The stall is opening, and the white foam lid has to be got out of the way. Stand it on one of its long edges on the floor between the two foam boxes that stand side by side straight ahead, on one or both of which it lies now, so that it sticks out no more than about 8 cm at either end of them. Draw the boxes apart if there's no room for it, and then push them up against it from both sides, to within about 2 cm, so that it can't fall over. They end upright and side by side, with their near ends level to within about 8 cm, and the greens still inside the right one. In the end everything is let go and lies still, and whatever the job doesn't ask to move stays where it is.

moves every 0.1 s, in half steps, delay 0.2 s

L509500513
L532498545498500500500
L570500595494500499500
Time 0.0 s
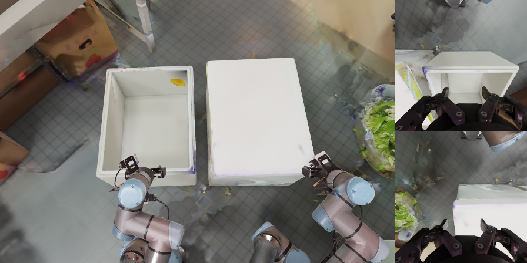C570 R622778313498589546400499499087 L451775312499588547400500497088

L618504647492500497500
L668516691488498499500
L644518661490498499500
L677534676490498499500
L699554678490498499500
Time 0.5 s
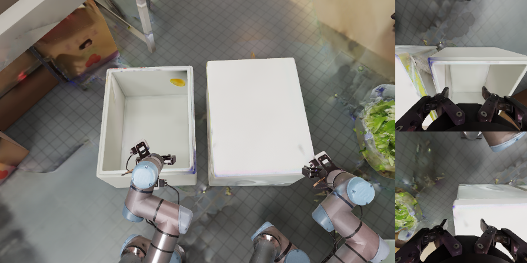C570 R622778313498589546400499499087 L465776330499590543400501496088

L664546641492500499500
L679560638492500501500
L670564621494500501500
L646558597
L608544570
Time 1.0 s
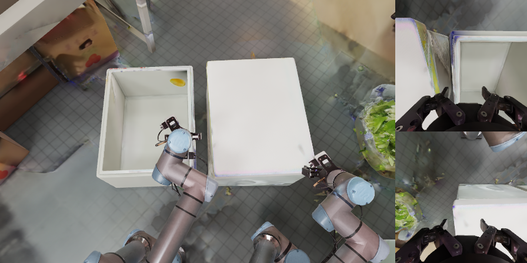C570 R622778313498589546400499499087 L490783353499592539400500496088

L569528542
L538514523
L519506512
L510502505
L506500503
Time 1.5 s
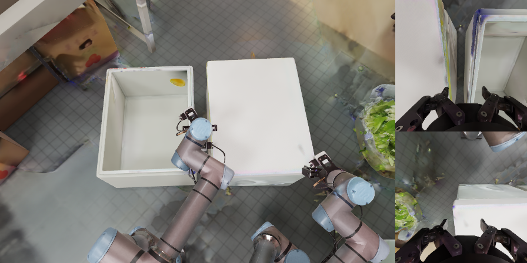C570 R622778313498589546400499499087 L503789361498593538400500496088

hold
hold
hold
hold
hold
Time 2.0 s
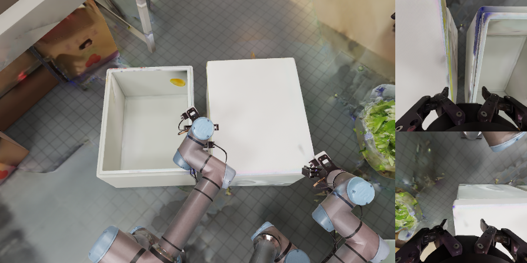C570 R622778313498589546400499499087 L504789361498593538400500496088

hold
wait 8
R508502501501502506500 L500512500498500500460
R514504501501502514500 L502524500498500500460
R526508502502504524500 L504534502500500500460
R534510503503506530500 L506540503
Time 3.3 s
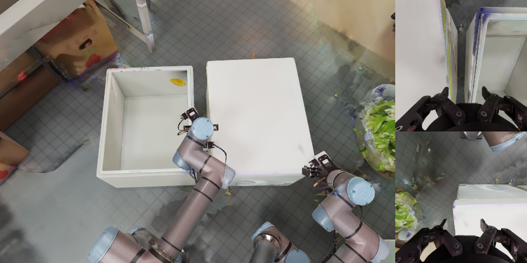C570 R623778313497588547400498499087 L504789361498593537400500496088

R534510503503506530500 L508538503500500500460
R536510503505508535500 L510538501500500500460
R538512503505508537500 L514538501500500500460
R536510503505508533500 L514532501500500500460
R538510503507508535500 L520530502500500500464
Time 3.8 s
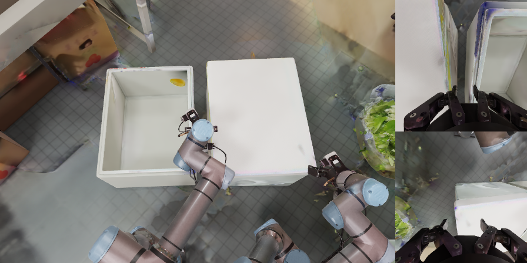C570 R627780313485586548402482502087 L504795361498593537400500495036

R538510503507508537500 L524528502500500500479
R534510503505508533500 L524524502500500500491
R536512503507508537500 L530518503500500500493
R536512503507508539500 L534514503
R530510503505506533500 L530510503
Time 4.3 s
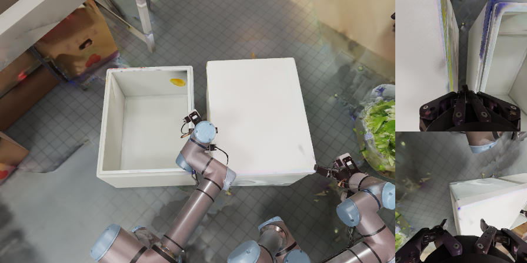C570 R633782314472581551407464505087 L507799361498593537400500495000

R532512503507506537500 L534506503
R534514503507508539500 L538504503
R536518503508508543500 L544500504
R536520503510508547500 L548500504
R534522505510508549500 L548500502
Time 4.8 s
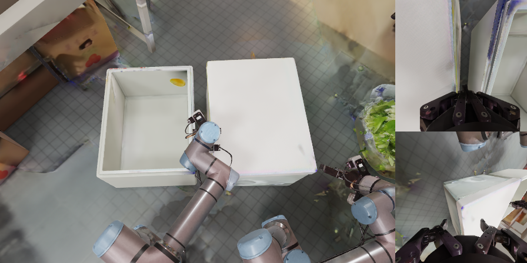C570 R637784314458573555416447507087 L512800362498593537400500495000

R532524505510508551500 L550498502
R530524505509508553500 L548498502
R528524506509508553500 L548498504
R526526506509508553500 L544498504
R524526506509508553500 L540498504
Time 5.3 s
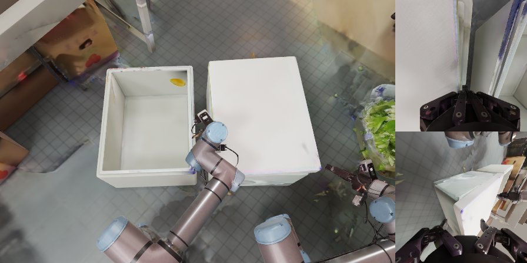C570 R642788315443557560433426507087 L518800362498593537400500495000

R522526506510508551500 L532498503
R520528506509508553500 L526500502
R519528508509508553500 L514498501
R517530508509506553500 L506496501
R515528507508506549500 L496488502
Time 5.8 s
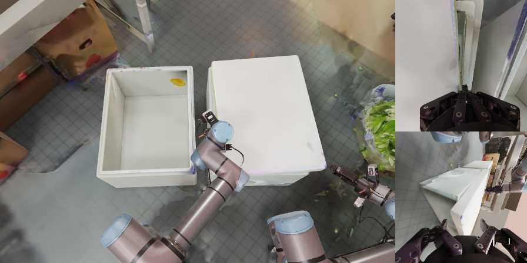C570 R645792316433537564455411505087 L523800362498593537400500495000

R513526507506506545500 L490482501
R514522505507506539500 L486478501
R510516503504504528500 L488480501
R508514503504504524500 L488478501
R506512503504502520500 L488480501
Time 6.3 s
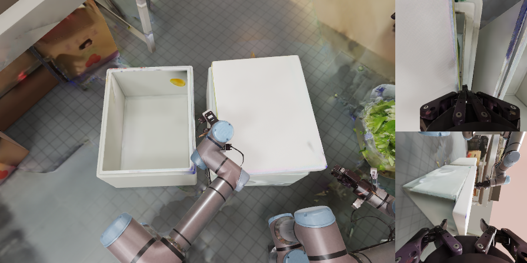C570 R647796317429518568477403502087 L522799362498593537400500495000

R506512503504502520500 L488478501
R506510503502502518500 L488478501
R506510503502502518500 L490480501
R504508502503502516500 L490480501
R504506502501502512500 L492484501
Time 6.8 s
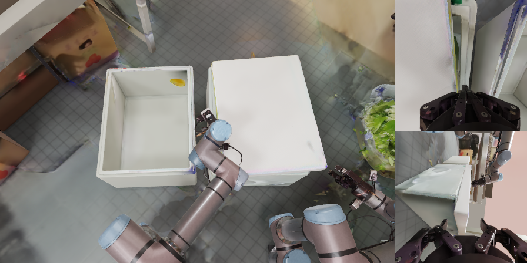C570 R648797317428510569488401501087 L520796362498593537400500495000

R502506502501502510500 L494484501
R502504500501502508500 L494486499
R502504500501502506500 L494486499
R502504500501500506500 L494488499
R502504500 L494488501
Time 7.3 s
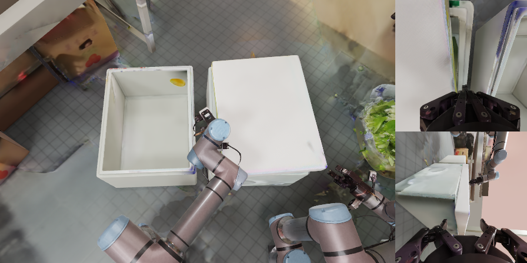C570 R649798317428505569493400500087 L519794362498593537400500495000

R502504500501500506500 L494488501
L494488501
L494488501
R502502500500500504500 L496488502
L496490502
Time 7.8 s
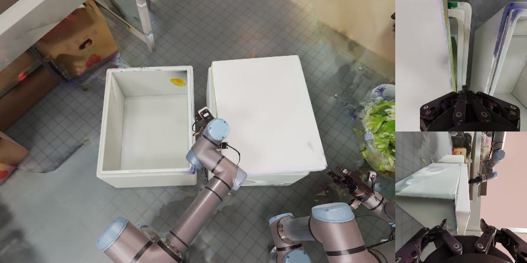C570 R649799317428502569496400499087 L517793362498593537400500495000

R502502502500502504500 L496490502
L496490500
L496488500
R500502500502502504500 L496488500
R500502500 L496490502
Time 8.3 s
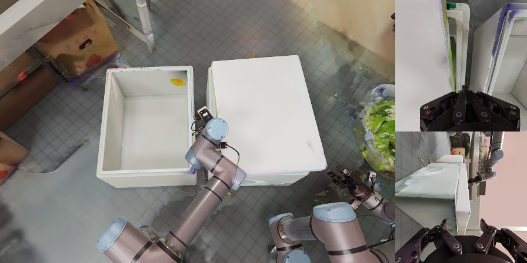C570 R649799318428501570498400499087 L517792362498593537400500495000

L496492502
L498492502
L500494502
L500494500
L500494500
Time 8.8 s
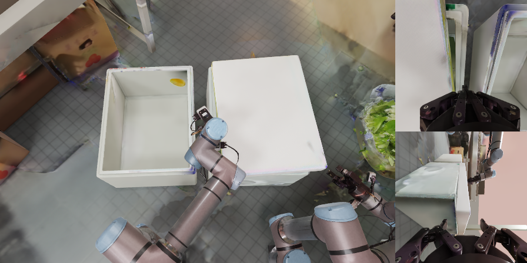C570 R649799318429499570500400499087 L516792362498593537400500495000

L500496500
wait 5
R491500509 L490496501
R484500519 L480492502
R476500526 L472488504
R471500532500498500500 L463484505
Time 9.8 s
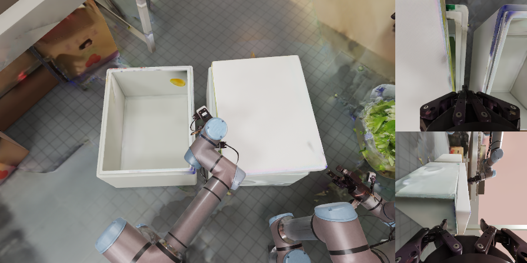C570 R649799318429499570500400499087 L516791362498593537400500495000

R471500530 L466486503
R471500530 L464486503
R471500530 L464488503
R471500530 L466490503
R471500528 L466492503
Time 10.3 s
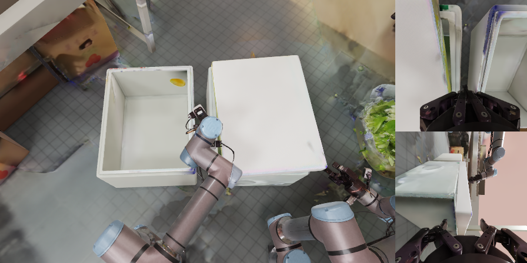C570 R645799322428499569500400499087 L510789363498593537400500495000

R474500526 L468494503
R476500524 L472494504
R480500520 L476496502
R482500519 L478496502
R484500517 L480496500
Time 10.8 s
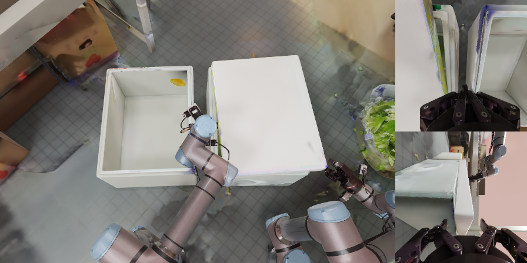C570 R641799326428499569500400499087 L506787363498593537400500495000

R485500515500498500500 L480498500
R485500515 L482498500
R487500513 L484498501
R489500513 L484500501
R491500511 L486500501
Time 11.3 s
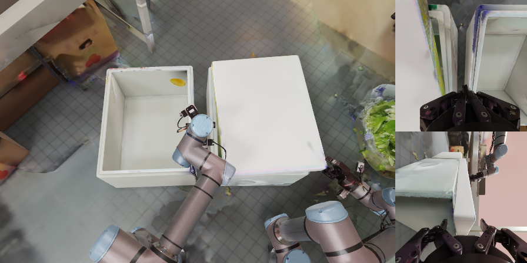C570 R639799328427499569500400499087 L503787363498593538400500495000

R491500509 L488500501
R491500509 L488500501
R493500507 L490502499
R493500507 L490500499
R493500507 L490500499
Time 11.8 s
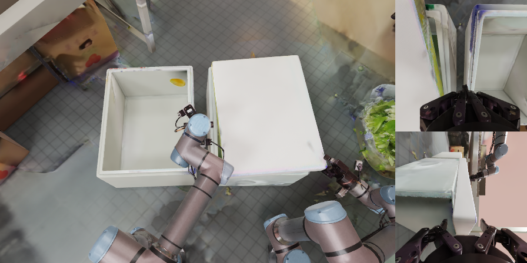C570 R637799330427500569500400499087 L501786364498593538400500495000

R493500507 L492502499
R493500507 L492502499
R493500507 L492502499
R493500507 L492502499
R493500505 L492502499
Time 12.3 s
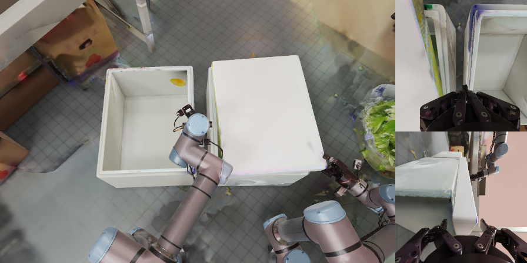C570 R637799331427500569500400499087 L500786364499593538400500495000

R493500505 L490502499
R493500505 L490502499
R493500505 L492502499
R494500503 L494504499
R496500504 L496504500
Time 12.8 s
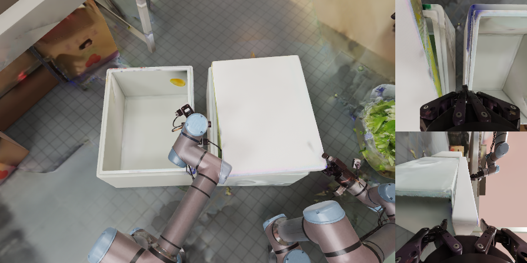C570 R636799332427500569500400499087 L499786364499593538400500495000

L498504500
hold
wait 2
R498500500500500500460
R500500500500500500460
R500498498500500500460
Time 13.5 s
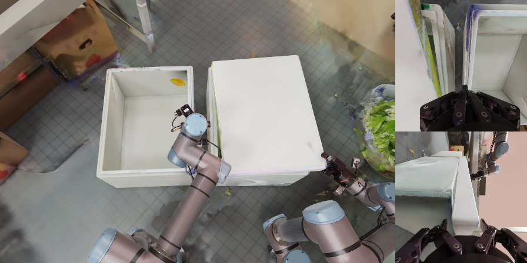C570 R635799332427500569500400499087 L498786364498593537400500495000

hold
R500498498500500500460
R500498500500500500460
R500498500500500500460
R500500500500500500460
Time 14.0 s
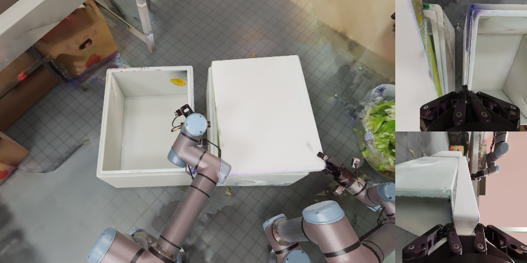C570 R635799332427499569500400499047 L498786364498593537400500495000

R500500500500500500460
R500500500500500500460
R500488500500500500460
R500476500
R500470500
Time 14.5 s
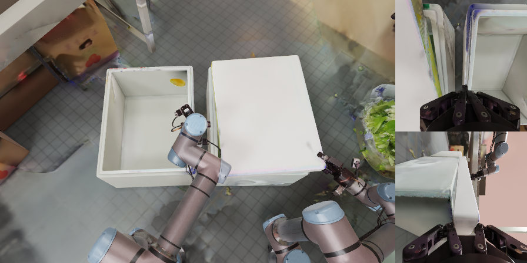C570 R635799332427499569500400499047 L498786364498593537400500495000

R502462500
R502458500
R502454500
R500452500
R500454500
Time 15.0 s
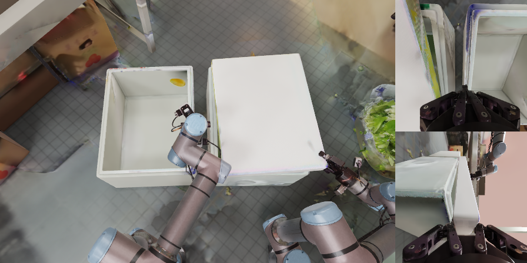C570 R635794332427499569500400499047 L498786364498593537400500495000

R500464500
R500476500
R500486500
R500494500
hold
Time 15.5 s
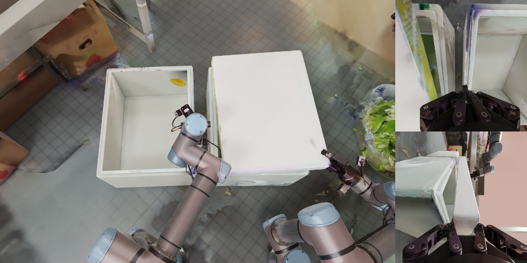C570 R635788332427499569500400499047 L498786364498593537400500495000

hold
hold
hold
R494490499500500496490 L490500501500502502540
R488480499 L482498500500502502540
R482472500501500492490 L472498502500502502540
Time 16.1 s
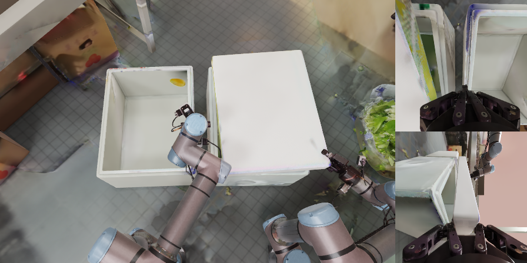C570 R635788332427499569500400499047 L498786364498593537400500495000

R476466500501500492490 L464498503500500500540
R474462500499502490490 L460498502500500500540
R472460500499502490490 L460498502500500500540
R478468500499502492490 L468500503500500500540
R478468500501502492490 L466500503500500500540
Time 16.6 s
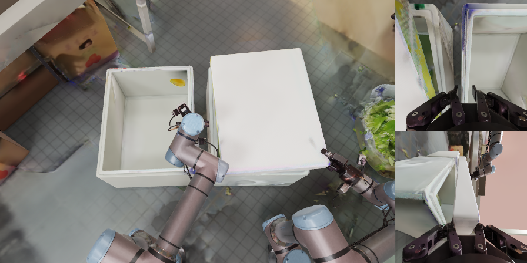C570 R632783332428502569496400499047 L494786364498593537400500496040

R478468500501500492490 L466500503500500500536
R476464500501500490490 L464500503500500500522
R474462500499500490490 L462500503500498500509
R474460500499502490490 L460500502500498500507
R474460500499502490490 L458500502
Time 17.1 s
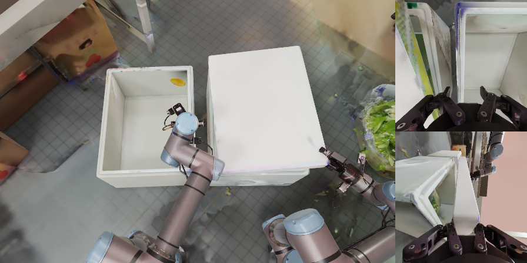C570 R629778332428506569491400499047 L489786365498593537400499496086

R474460500501502490490 L458500502
R476464500501502490490 L462502503
R474464500501502490490 L462502503
R474462498501502490490 L462502503
R472462498501502490490 L460500502
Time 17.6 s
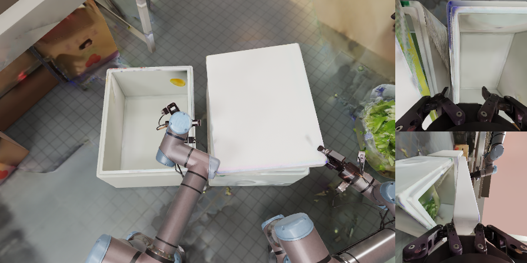C570 R625772331429510570486401499047 L484785365498593537400499496088

R472460498499502488490 L460500502
R472460498499502488490 L460500502
R472460500499502488490 L458500502
R472460500501500488490 L458500502
R476464500501500490490 L462500503
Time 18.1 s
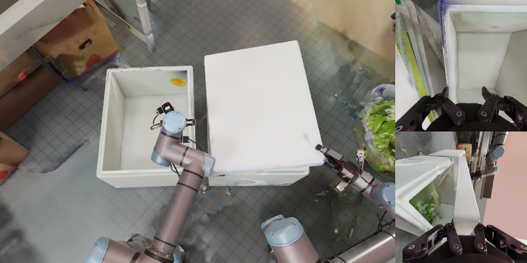C570 R621766331430514570480402499047 L478785366498593537400499496088

R474464500501500490490 L462500503
R474464498501502488490 L462500503
R474462498501502488490 L462502503
R472460498501502488490 L459502504
R472460498501502488490 L459502504
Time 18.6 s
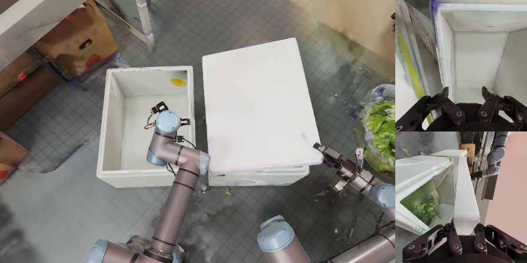C570 R617761331431518571474403499047 L473785366498593537400499496088

R472460498501500488490 L459502504
R472460498501500488490 L459502504
R474464498501500488490 L463502505
R474464498501502488490 L461502505
R474464498501502488490 L461502505500500502500
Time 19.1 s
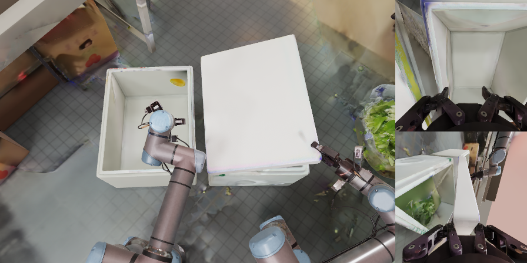C570 R613755330433522571468405499047 L467785367498593537400499496088

R472462498501502488490 L461502505
R472460498501502488490 L459502504
R470460497501500488490 L459502504
R470460497501500488490 L459502504
R470460497501500488490 L459502504
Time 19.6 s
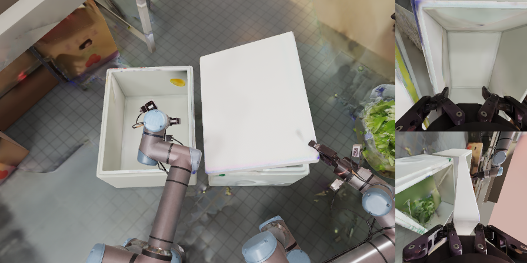C570 R609750330435526571462407499047 L461785367497593537400499496088

R474464498501500488490 L463502505
R474464498501500488490 L463502505
R472464496501500488490 L461502505
R472462496501500488490 L461504505
R470462495501500488490 L459504504
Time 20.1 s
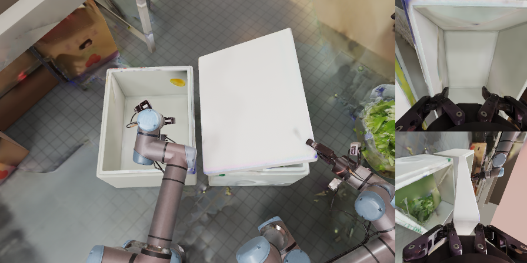C570 R604744329437529572457410498047 L456785368497593537400499496088

R470462495501500488490 L459504504
R470462495501500488490 L459504504
R470462495501500486490 L459504504
R472464496501502488490 L461504505
R472464496501500488490 L461504505
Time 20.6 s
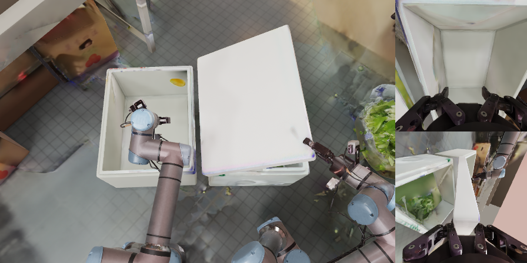C570 R600738328439533572451413498047 L450786368497593537400499496088

R470464495501500488490 L461504505
R470464495501500488490 L461504505
R468462495501500488490 L459504504
R468462493501500488490 L459504504
R468462493501500488490 L459504504
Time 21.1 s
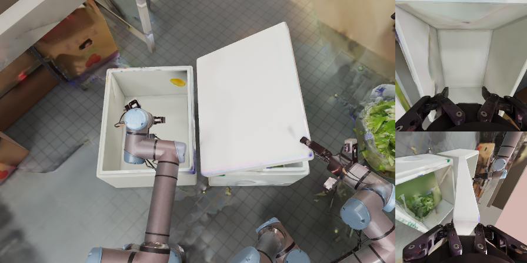C570 R596733327441536572446416498047 L445786369497593537400499496088

R468462493501500486490 L459504504
R472466496501500488490 L461504505
R470466495501500488490 L461506505
R470466495501500488490 L461506505
R468464495501500488490 L461506505
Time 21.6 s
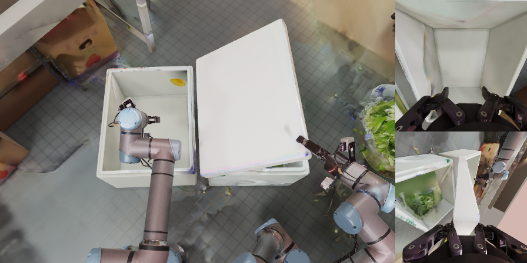C570 R591728326443540572440420498047 L439786369497593537400499496088

R468464493501500488490 L459506504
R468462493501500488490 L459506504
R468462493501500488490 L459506504
R466462493501500488490 L459506504
R470466495501500488490 L463506505
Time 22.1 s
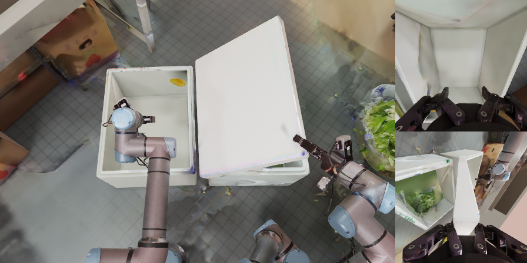C570 R587722325446543572436424497047 L434787370497593537400499496088

R468466495501498488490 L463506505
R468466495501498488490 L461506505
R468466493501498488490 L461506505
R468466495501500488490 L459508504
R466466495501500488490 L459508504
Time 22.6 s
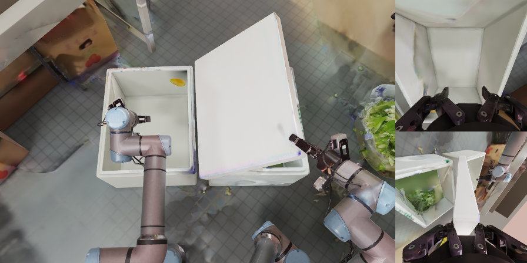C570 R582717324448546572431428497047 L428788370497593537400499496088

R466466495501500488490 L459508504
R466466495501500488490 L459508504
R468468495501498488490 L461506505500500502500
R468468495501498488490 L462508503
R468468495503498488490 L462508503
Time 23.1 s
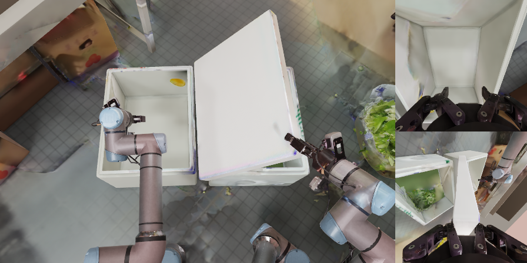C570 R577712323451549572426432496047 L423789371497593537400499496088

R466468495503500488490 L461508505
R464468497503500488490 L459508504
R464468497501500488490 L459508504
R464468497501500488490 L459508504
R464468497501498488490 L459508504
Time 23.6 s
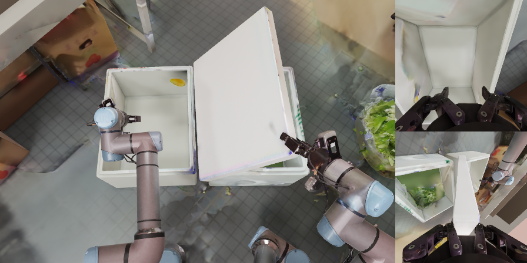C570 R572708322454551573422437495047 L417789372496593537400498496088

R466470497501498490490 L464508503
R466470497501498490490 L462508503
R464470497501500490490 L462508503
R464470497501500490490 L461508505
R462470497501500488490 L459508504
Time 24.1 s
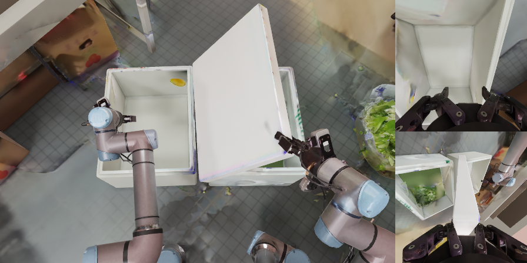C570 R566703322457554572419442495047 L412790372496593537400498496088

R462470497503500488490 L459510504
R460470496503500488490 L459510504
R460470496503498488490 L459510504
R464472497501498490490 L461508505
R464474499501498490490 L462508503
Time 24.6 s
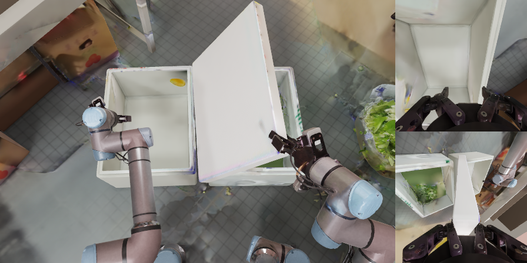C570 R561699321460556573415447494047 L406791373496593537400498496088

R462474499501500490490 L462508503
R460474498503500490490 L462510503
R458474498503500488490 L461510505
R458474498503500488490 L459510504
R458474498503500488490 L459510504
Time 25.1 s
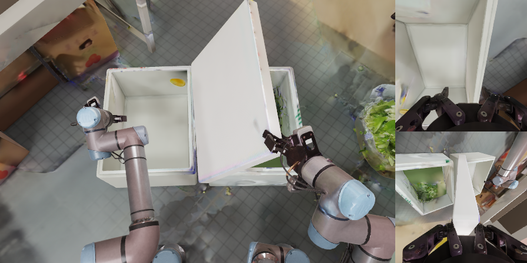C570 R555695320463557573413452494047 L401792373496593537400498496088

R458474498503500488490 L459510504
R460476498501500490490 L462510503
R460478498501500490490 L466508503
R458478498503500488490 L470508503
R456480498503500488490 L472508504
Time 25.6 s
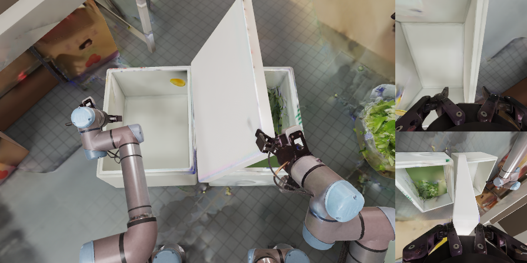C570 R549691320467559574410457493047 L395794374496593537400498496088

R454482498503500488490 L474506502
R454480498503500488490 L474506502
R454480498503502488490 L474506502
R454480498503502486490 L474508502
R458482498503502488490 L476508502
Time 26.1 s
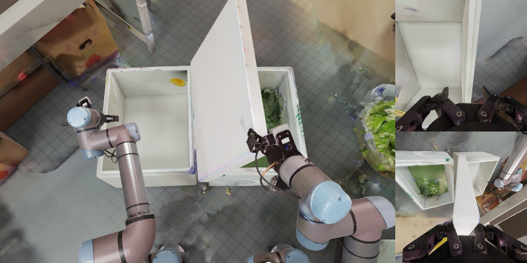C570 R543688319470560575407463493047 L392794374496593537400498496088

R456486498503502488490 L482506502
R454488498503500488490 L488504501
R452490498503502486490 L492504501
R452490498503502486490 L494502499
R450492498503502486490 L496502500
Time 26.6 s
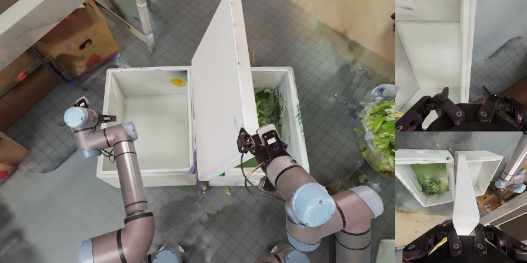C570 R536686318475560576405469493047 L389795374496593537400498496088

R450492498503502486490
R450492498503502486490
R454492498503502488490
R454494498505502486490
R454498498505502486490
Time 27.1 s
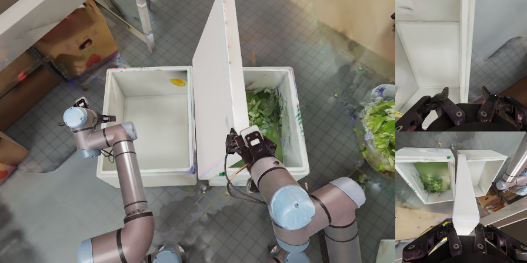C570 R529684318480561577403477494047 L389795374496593537400498496088

R452500498505502486490
R450502498505502486490
R452502498505502486490
R454504500505502486490
R458504500503502488490
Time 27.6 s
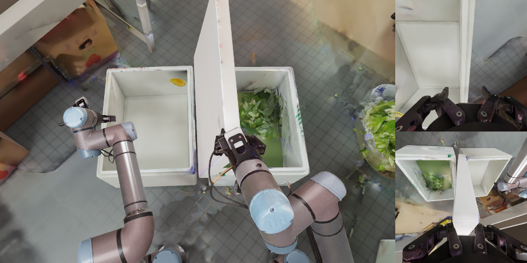C570 R523684317485560579402484494047 L389795374496593537400498496088

R462504499503502488490
R464504499503502490490
R470502499503502492490
R472504500503502492490
R476504500503502494490
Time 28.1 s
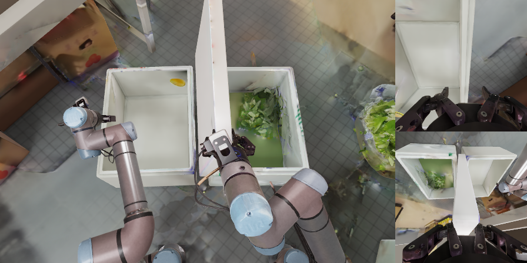C570 R517684317490559580401490495047 L389795374496593537400498496088

R476506500503502494490
R478506500503500494490
R480506500503500494490
R482506500
R484506501502500496490
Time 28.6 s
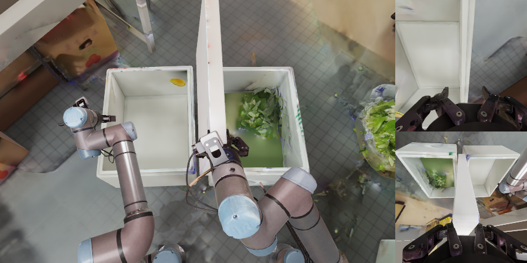C570 R514685317492558581400493496047 L389795374496593537400498496088

R484504501
R486504501502502496490
R486504501
R488504501
R488504501
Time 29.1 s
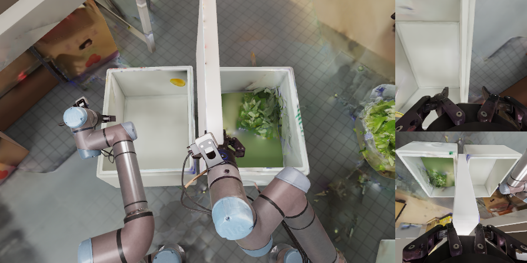C570 R512685317494558582400495496047 L389795374496593537400498496088

R488504501500500496490
R488504501
R488504501
R490504501
R490504501502500496490
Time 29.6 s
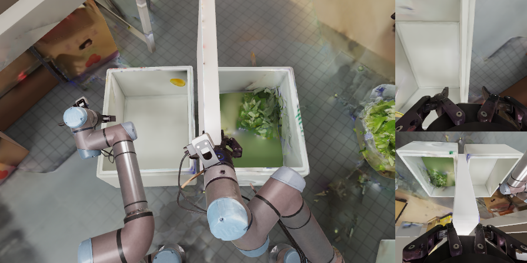C570 R511686317495557582400496496047 L389795374496593537400498496088

R490504501
R490504501
R490504501
R490504501
R492504501
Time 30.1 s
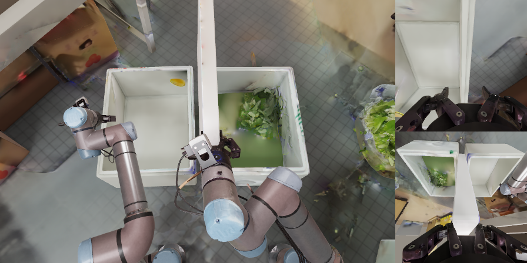C570 R510686317496557582400498496047 L389795374496593537400498496088

R494504501
R496502502
R496502502
R496502502
hold
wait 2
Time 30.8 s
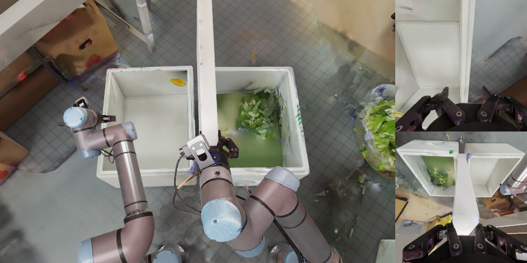C570 R509686317496557582400498496047 L389795374496593537400498496088

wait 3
R500512500 L500508504
R498524502 L499516508
R498534502500502500490 L499524510
R498540500 L499532514
R498544500 L499534514
R500546500 L499530512
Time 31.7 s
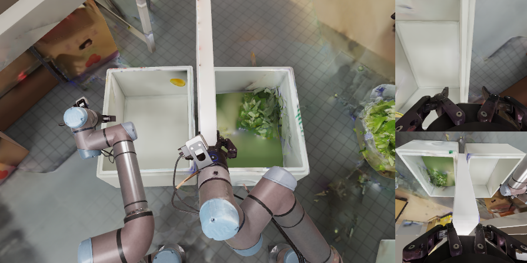C570 R508690317496557582400498496047 L388796375496593538400498496088

R502546502498500500490 L499528512
R502548502 L499524510
R502548502 L499524510
R502548504 L499522510
R502548504 L499522510500502500500
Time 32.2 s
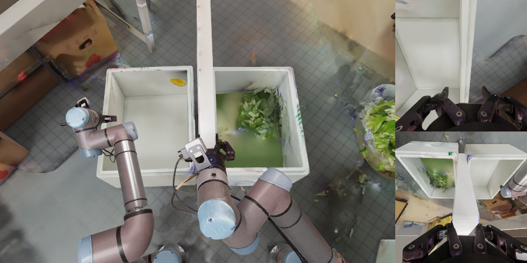C570 R508697318497557582400498497047 L388800377496593538400498496088

R502540504 L499520508
R502540504498500502490 L499520508
R502540504 L499520508
R503542506 L499520510
R503544506496500500490 L499522510
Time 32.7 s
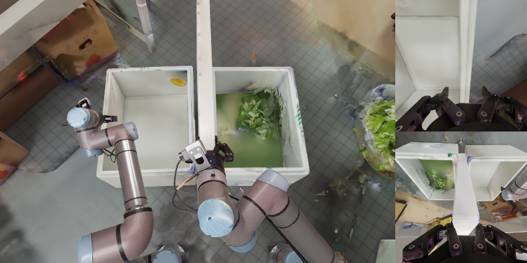C570 R508704318496558582400498497047 L388803378496593538400498496088

R503546506 L499522510
R501546506 L499522510
R501548508 L499522510
R501538506498500500490 L501520508
R501538506 L501518508
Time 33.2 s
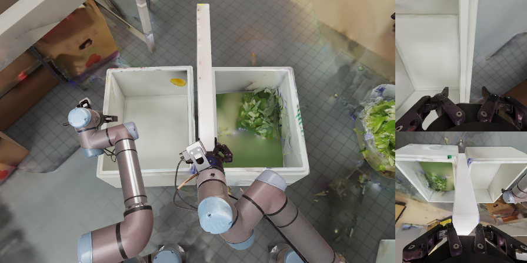C570 R508711319497559581400498497047 L388805379496593538400498496088

R501540506496500502490 L501516506
R501542508 L501516506
R503544508 L501516506
R503546508 L499516506
R503546508496500500490 L499516506
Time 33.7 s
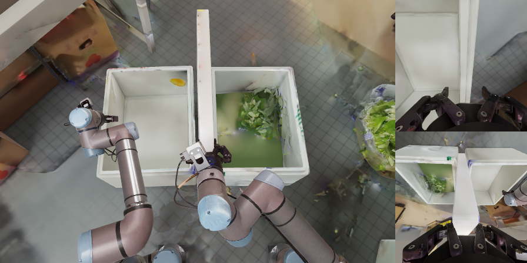C570 R508717321497560580400498497047 L388807380496593538400498497088

R503548508 L499516506
R501538508 L499514506
R501540508 L502510504
R501540508498500500490 L502508504
R501542508 L502506502
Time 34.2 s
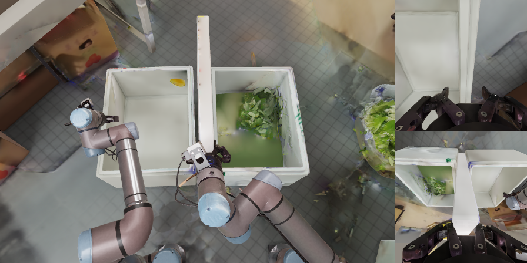C570 R508724322497562579400498497047 L388809380496593538400498497088

R501544508496500502490 L502504502
R501546508 L500504502
R501546508 L500504502
R503548508
R503538506
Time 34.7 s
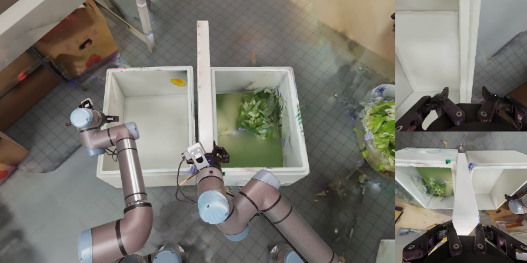C570 R508731323497563578400498497047 L388810380497593538400498497088

R504538504498500500490
R502540504
R502542504
R502546504
R502546504
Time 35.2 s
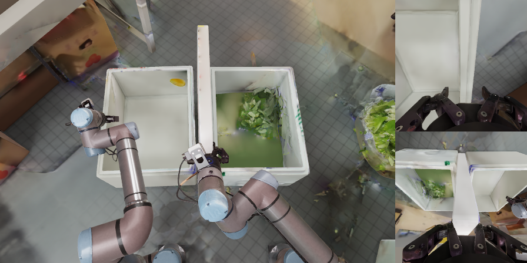C570 R508737324497564577400498497047 L388810381497593537400498497088

R502548504498500500490
R502548504
R502540504
R502540502
R502540502
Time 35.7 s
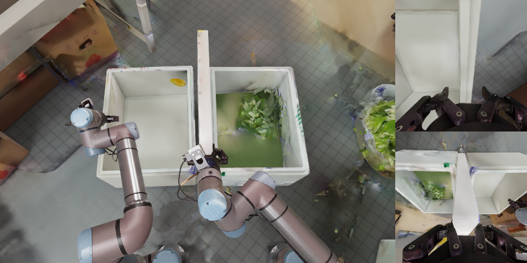C570 R508745325497564577400498497047 L388810381497593537400498497088

R502542500
R502544500
R502544500
R502542500
R502538500
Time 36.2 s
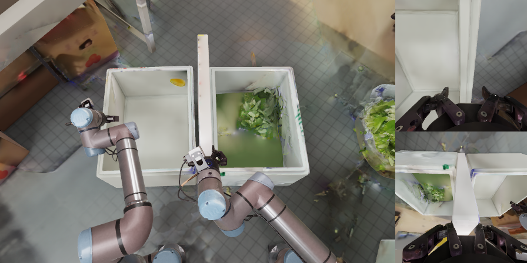C570 R508751325497564576400498497047 L388810381497593537400498497088

R502534500
R502530500
R502528500
R502524500
R502522500
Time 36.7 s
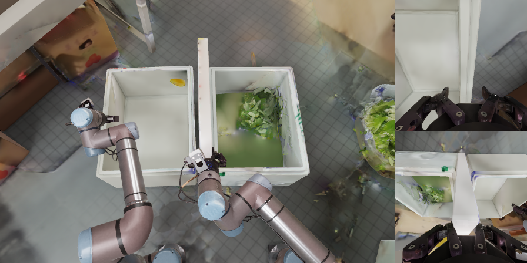C570 R509757326497564576400498497047 L388810381497593538400498497088

R502520500
R502518500
R502516498
R502516498
R502514498
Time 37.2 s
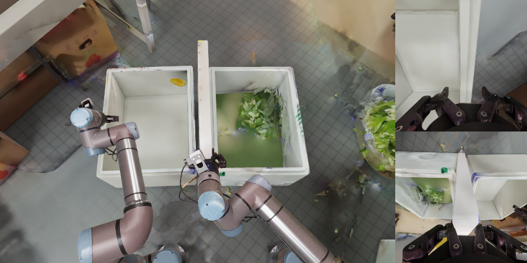C570 R509760326497564576400498497047 L388810381497593538400498497088

R500512500
R500510500
R500508500
R500508500
R500508500
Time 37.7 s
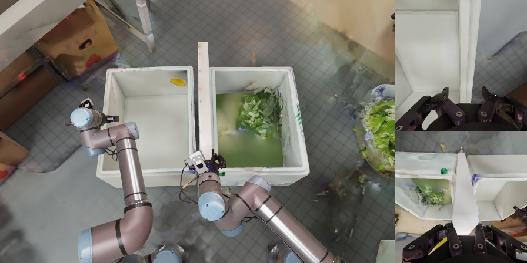C570 R509762325497564577400498497047 L388810381497593538400498497088

R500508500
R500508500
R500510500
R500510500
R500510500
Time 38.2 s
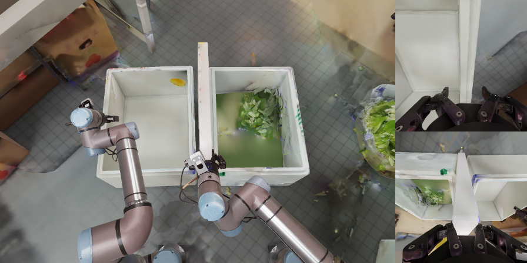C570 R509763325497564577400498497047 L388810381497593538400498497088

R500510500
R500508500
R500508500
R500506500
R500504500
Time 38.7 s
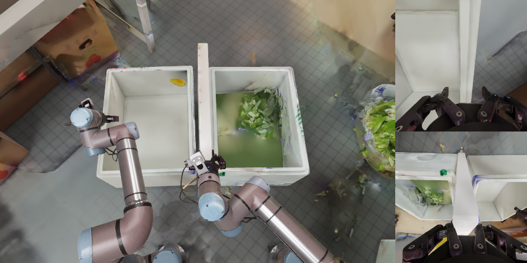C570 R509764325497564577400498497047 L388810381497593538400498497088

hold
hold
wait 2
R502506500 L500500500500500500460
R504510500 L500500500500500500460
R506514501 L500500500500500500460
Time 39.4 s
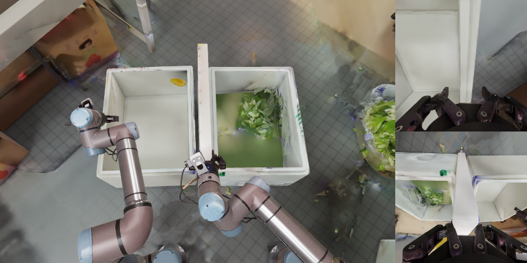C570 R509765325497564576400498497047 L388810381497593538400498497088

R508516501500500502490
R508516501 L500500500500500500460
R508516501 L500500500500500500460
R506514501 L500500500500500500460
R504512500 L500500500500500500460
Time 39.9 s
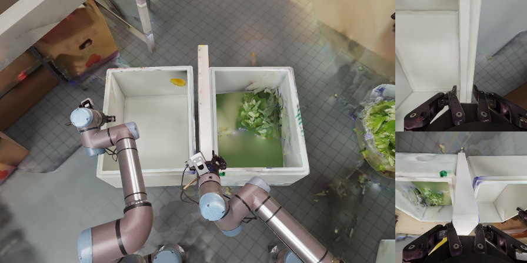C570 R510768326496565576400498497047 L388810381497593538400498497048

R504510500 L500500500500500500464
R502508498 L500500500500500500470
R502506498 L502494500500500500470
R502504498 L502488500500500500470
L508488501
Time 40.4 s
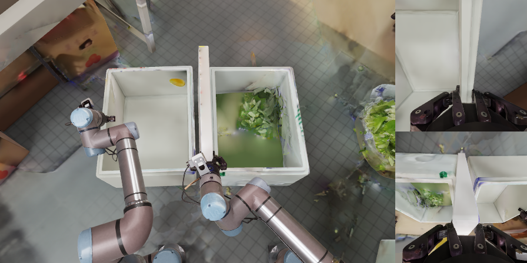C570 R510770326496564576400497497047 L388810381497593538400498497030

L514488503
L520490506500502502490
L522490506
L522492506
L522494506
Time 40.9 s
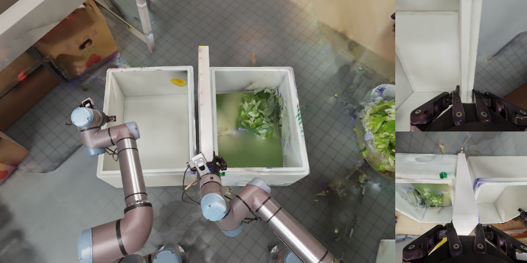C570 R510770326496564576400497497047 L389809381497593537400498497030

L520496504
L518498504500502500490
L516498503
L516498503
L514498503
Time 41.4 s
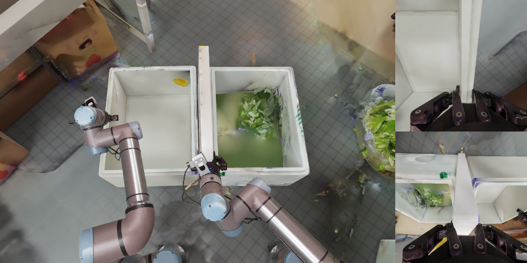C570 R510770326496564576400497497047 L392809381496593537400497498030

L512498503
L512498503
L510498503
L510498503500502500490
L508498501
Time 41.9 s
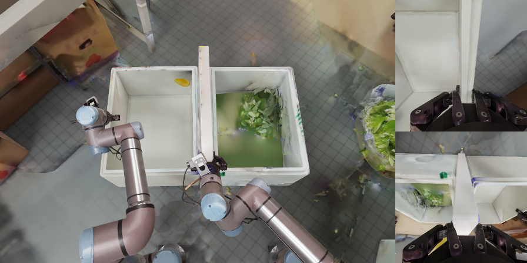C570 R510770326496564576400497497047 L394809382497593537400497498030

L508498501
L508498501
L506500501
L504502500
L504504500
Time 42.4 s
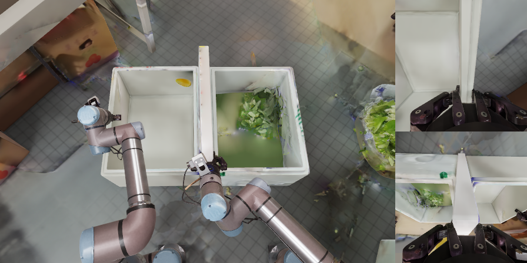C570 R510770326496564576400497497047 L395809382497593537400497499030

L502506500
L502504500
hold
hold
hold
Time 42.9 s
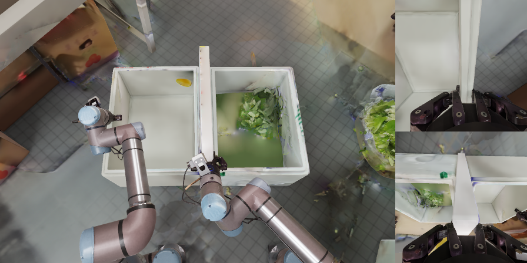C570 R510770326496564576400497497047 L395809382497593537400497499030

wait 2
R500500500502500500540 L500500500502500500540
R500500500502500500540 L500498500502500500540
R500500500502500500540 L500498500500500500540
R500500500500500500540 L500498500500500500540
R500500498500500500537 L498498500500500500540
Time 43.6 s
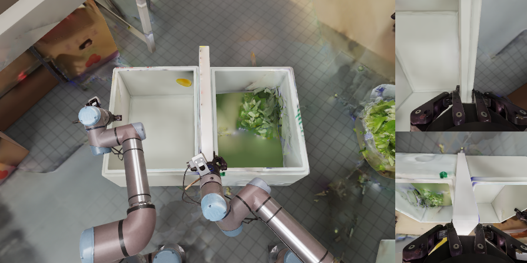C570 R510770326496564577400497497051 L395809382497593537400497499038

R502500498500500500519 L498498500500500500534
R501492490 L498486496500500500520
R502484480 L499476492500500500518
R502482480 L499474490500500500511
R502476474 L499468488
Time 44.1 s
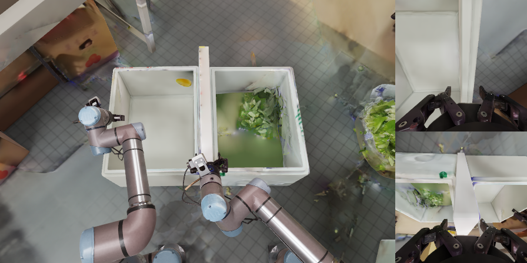C570 R510769325496564577400497497087 L396809382497593537400497499086

R503472470 L499464486
R503468468 L499460484
R503466464 L500456482
R501466462 L500454480
R501464462 L500454480
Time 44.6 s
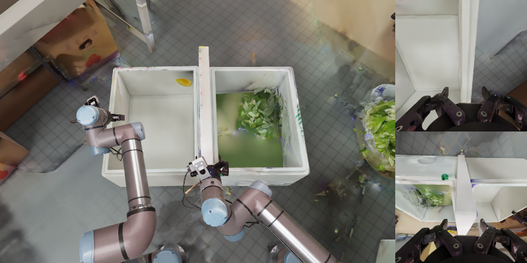C570 R511766321496564577400497497087 L396804380497593537400497499088

R501464462 L500454480
R501464462 L500454480
R501464462 L500454480
R503464462 L498452482
R503464462 L498452482
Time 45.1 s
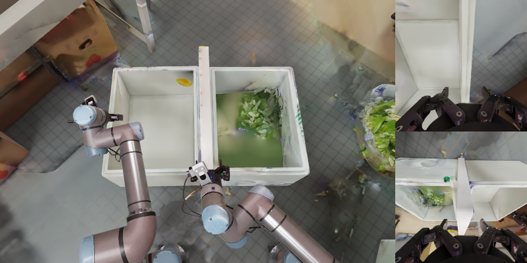C570 R511761315496564577400497497087 L396797377497593537400497499088

R504464460 L498452482
R503466464 L500456482
R502474472 L499468486
R502482482 L499480490
R501488490 L499488494
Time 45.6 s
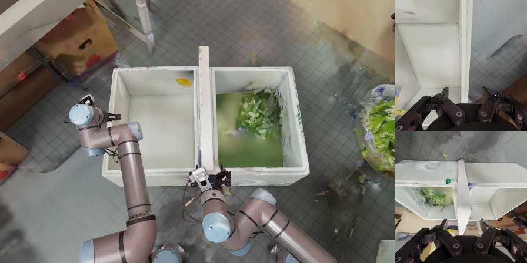C570 R511757310496564577400497497087 L396790374497593537400497499088

R500492496 L498494498
R500494498
hold
hold
hold
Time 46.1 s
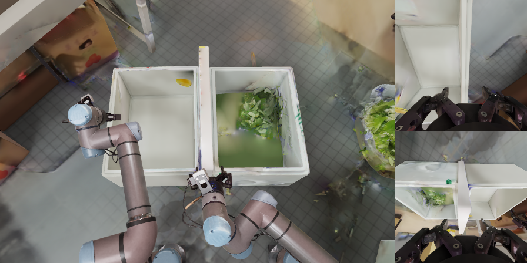C570 R511755308496564577400497497087 L396788374497593537400497499088

hold
hold
hold
hold
hold
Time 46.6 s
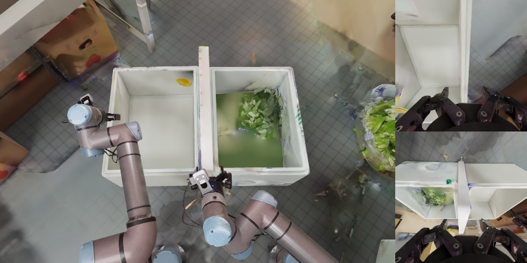C570 R511755308496564577400497497087 L396788374497593537400497499088

hold
hold
hold
hold
hold
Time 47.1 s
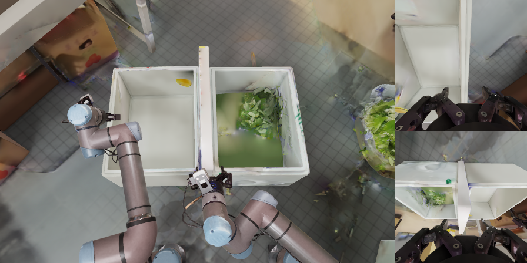C570 R511755308496564577400497497087 L396788374497593537400497499088

hold
hold
hold
hold
hold
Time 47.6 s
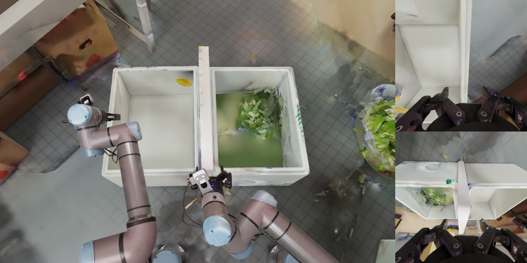C570 R511755308496564577400497497087 L396788374497593537400497499088

done
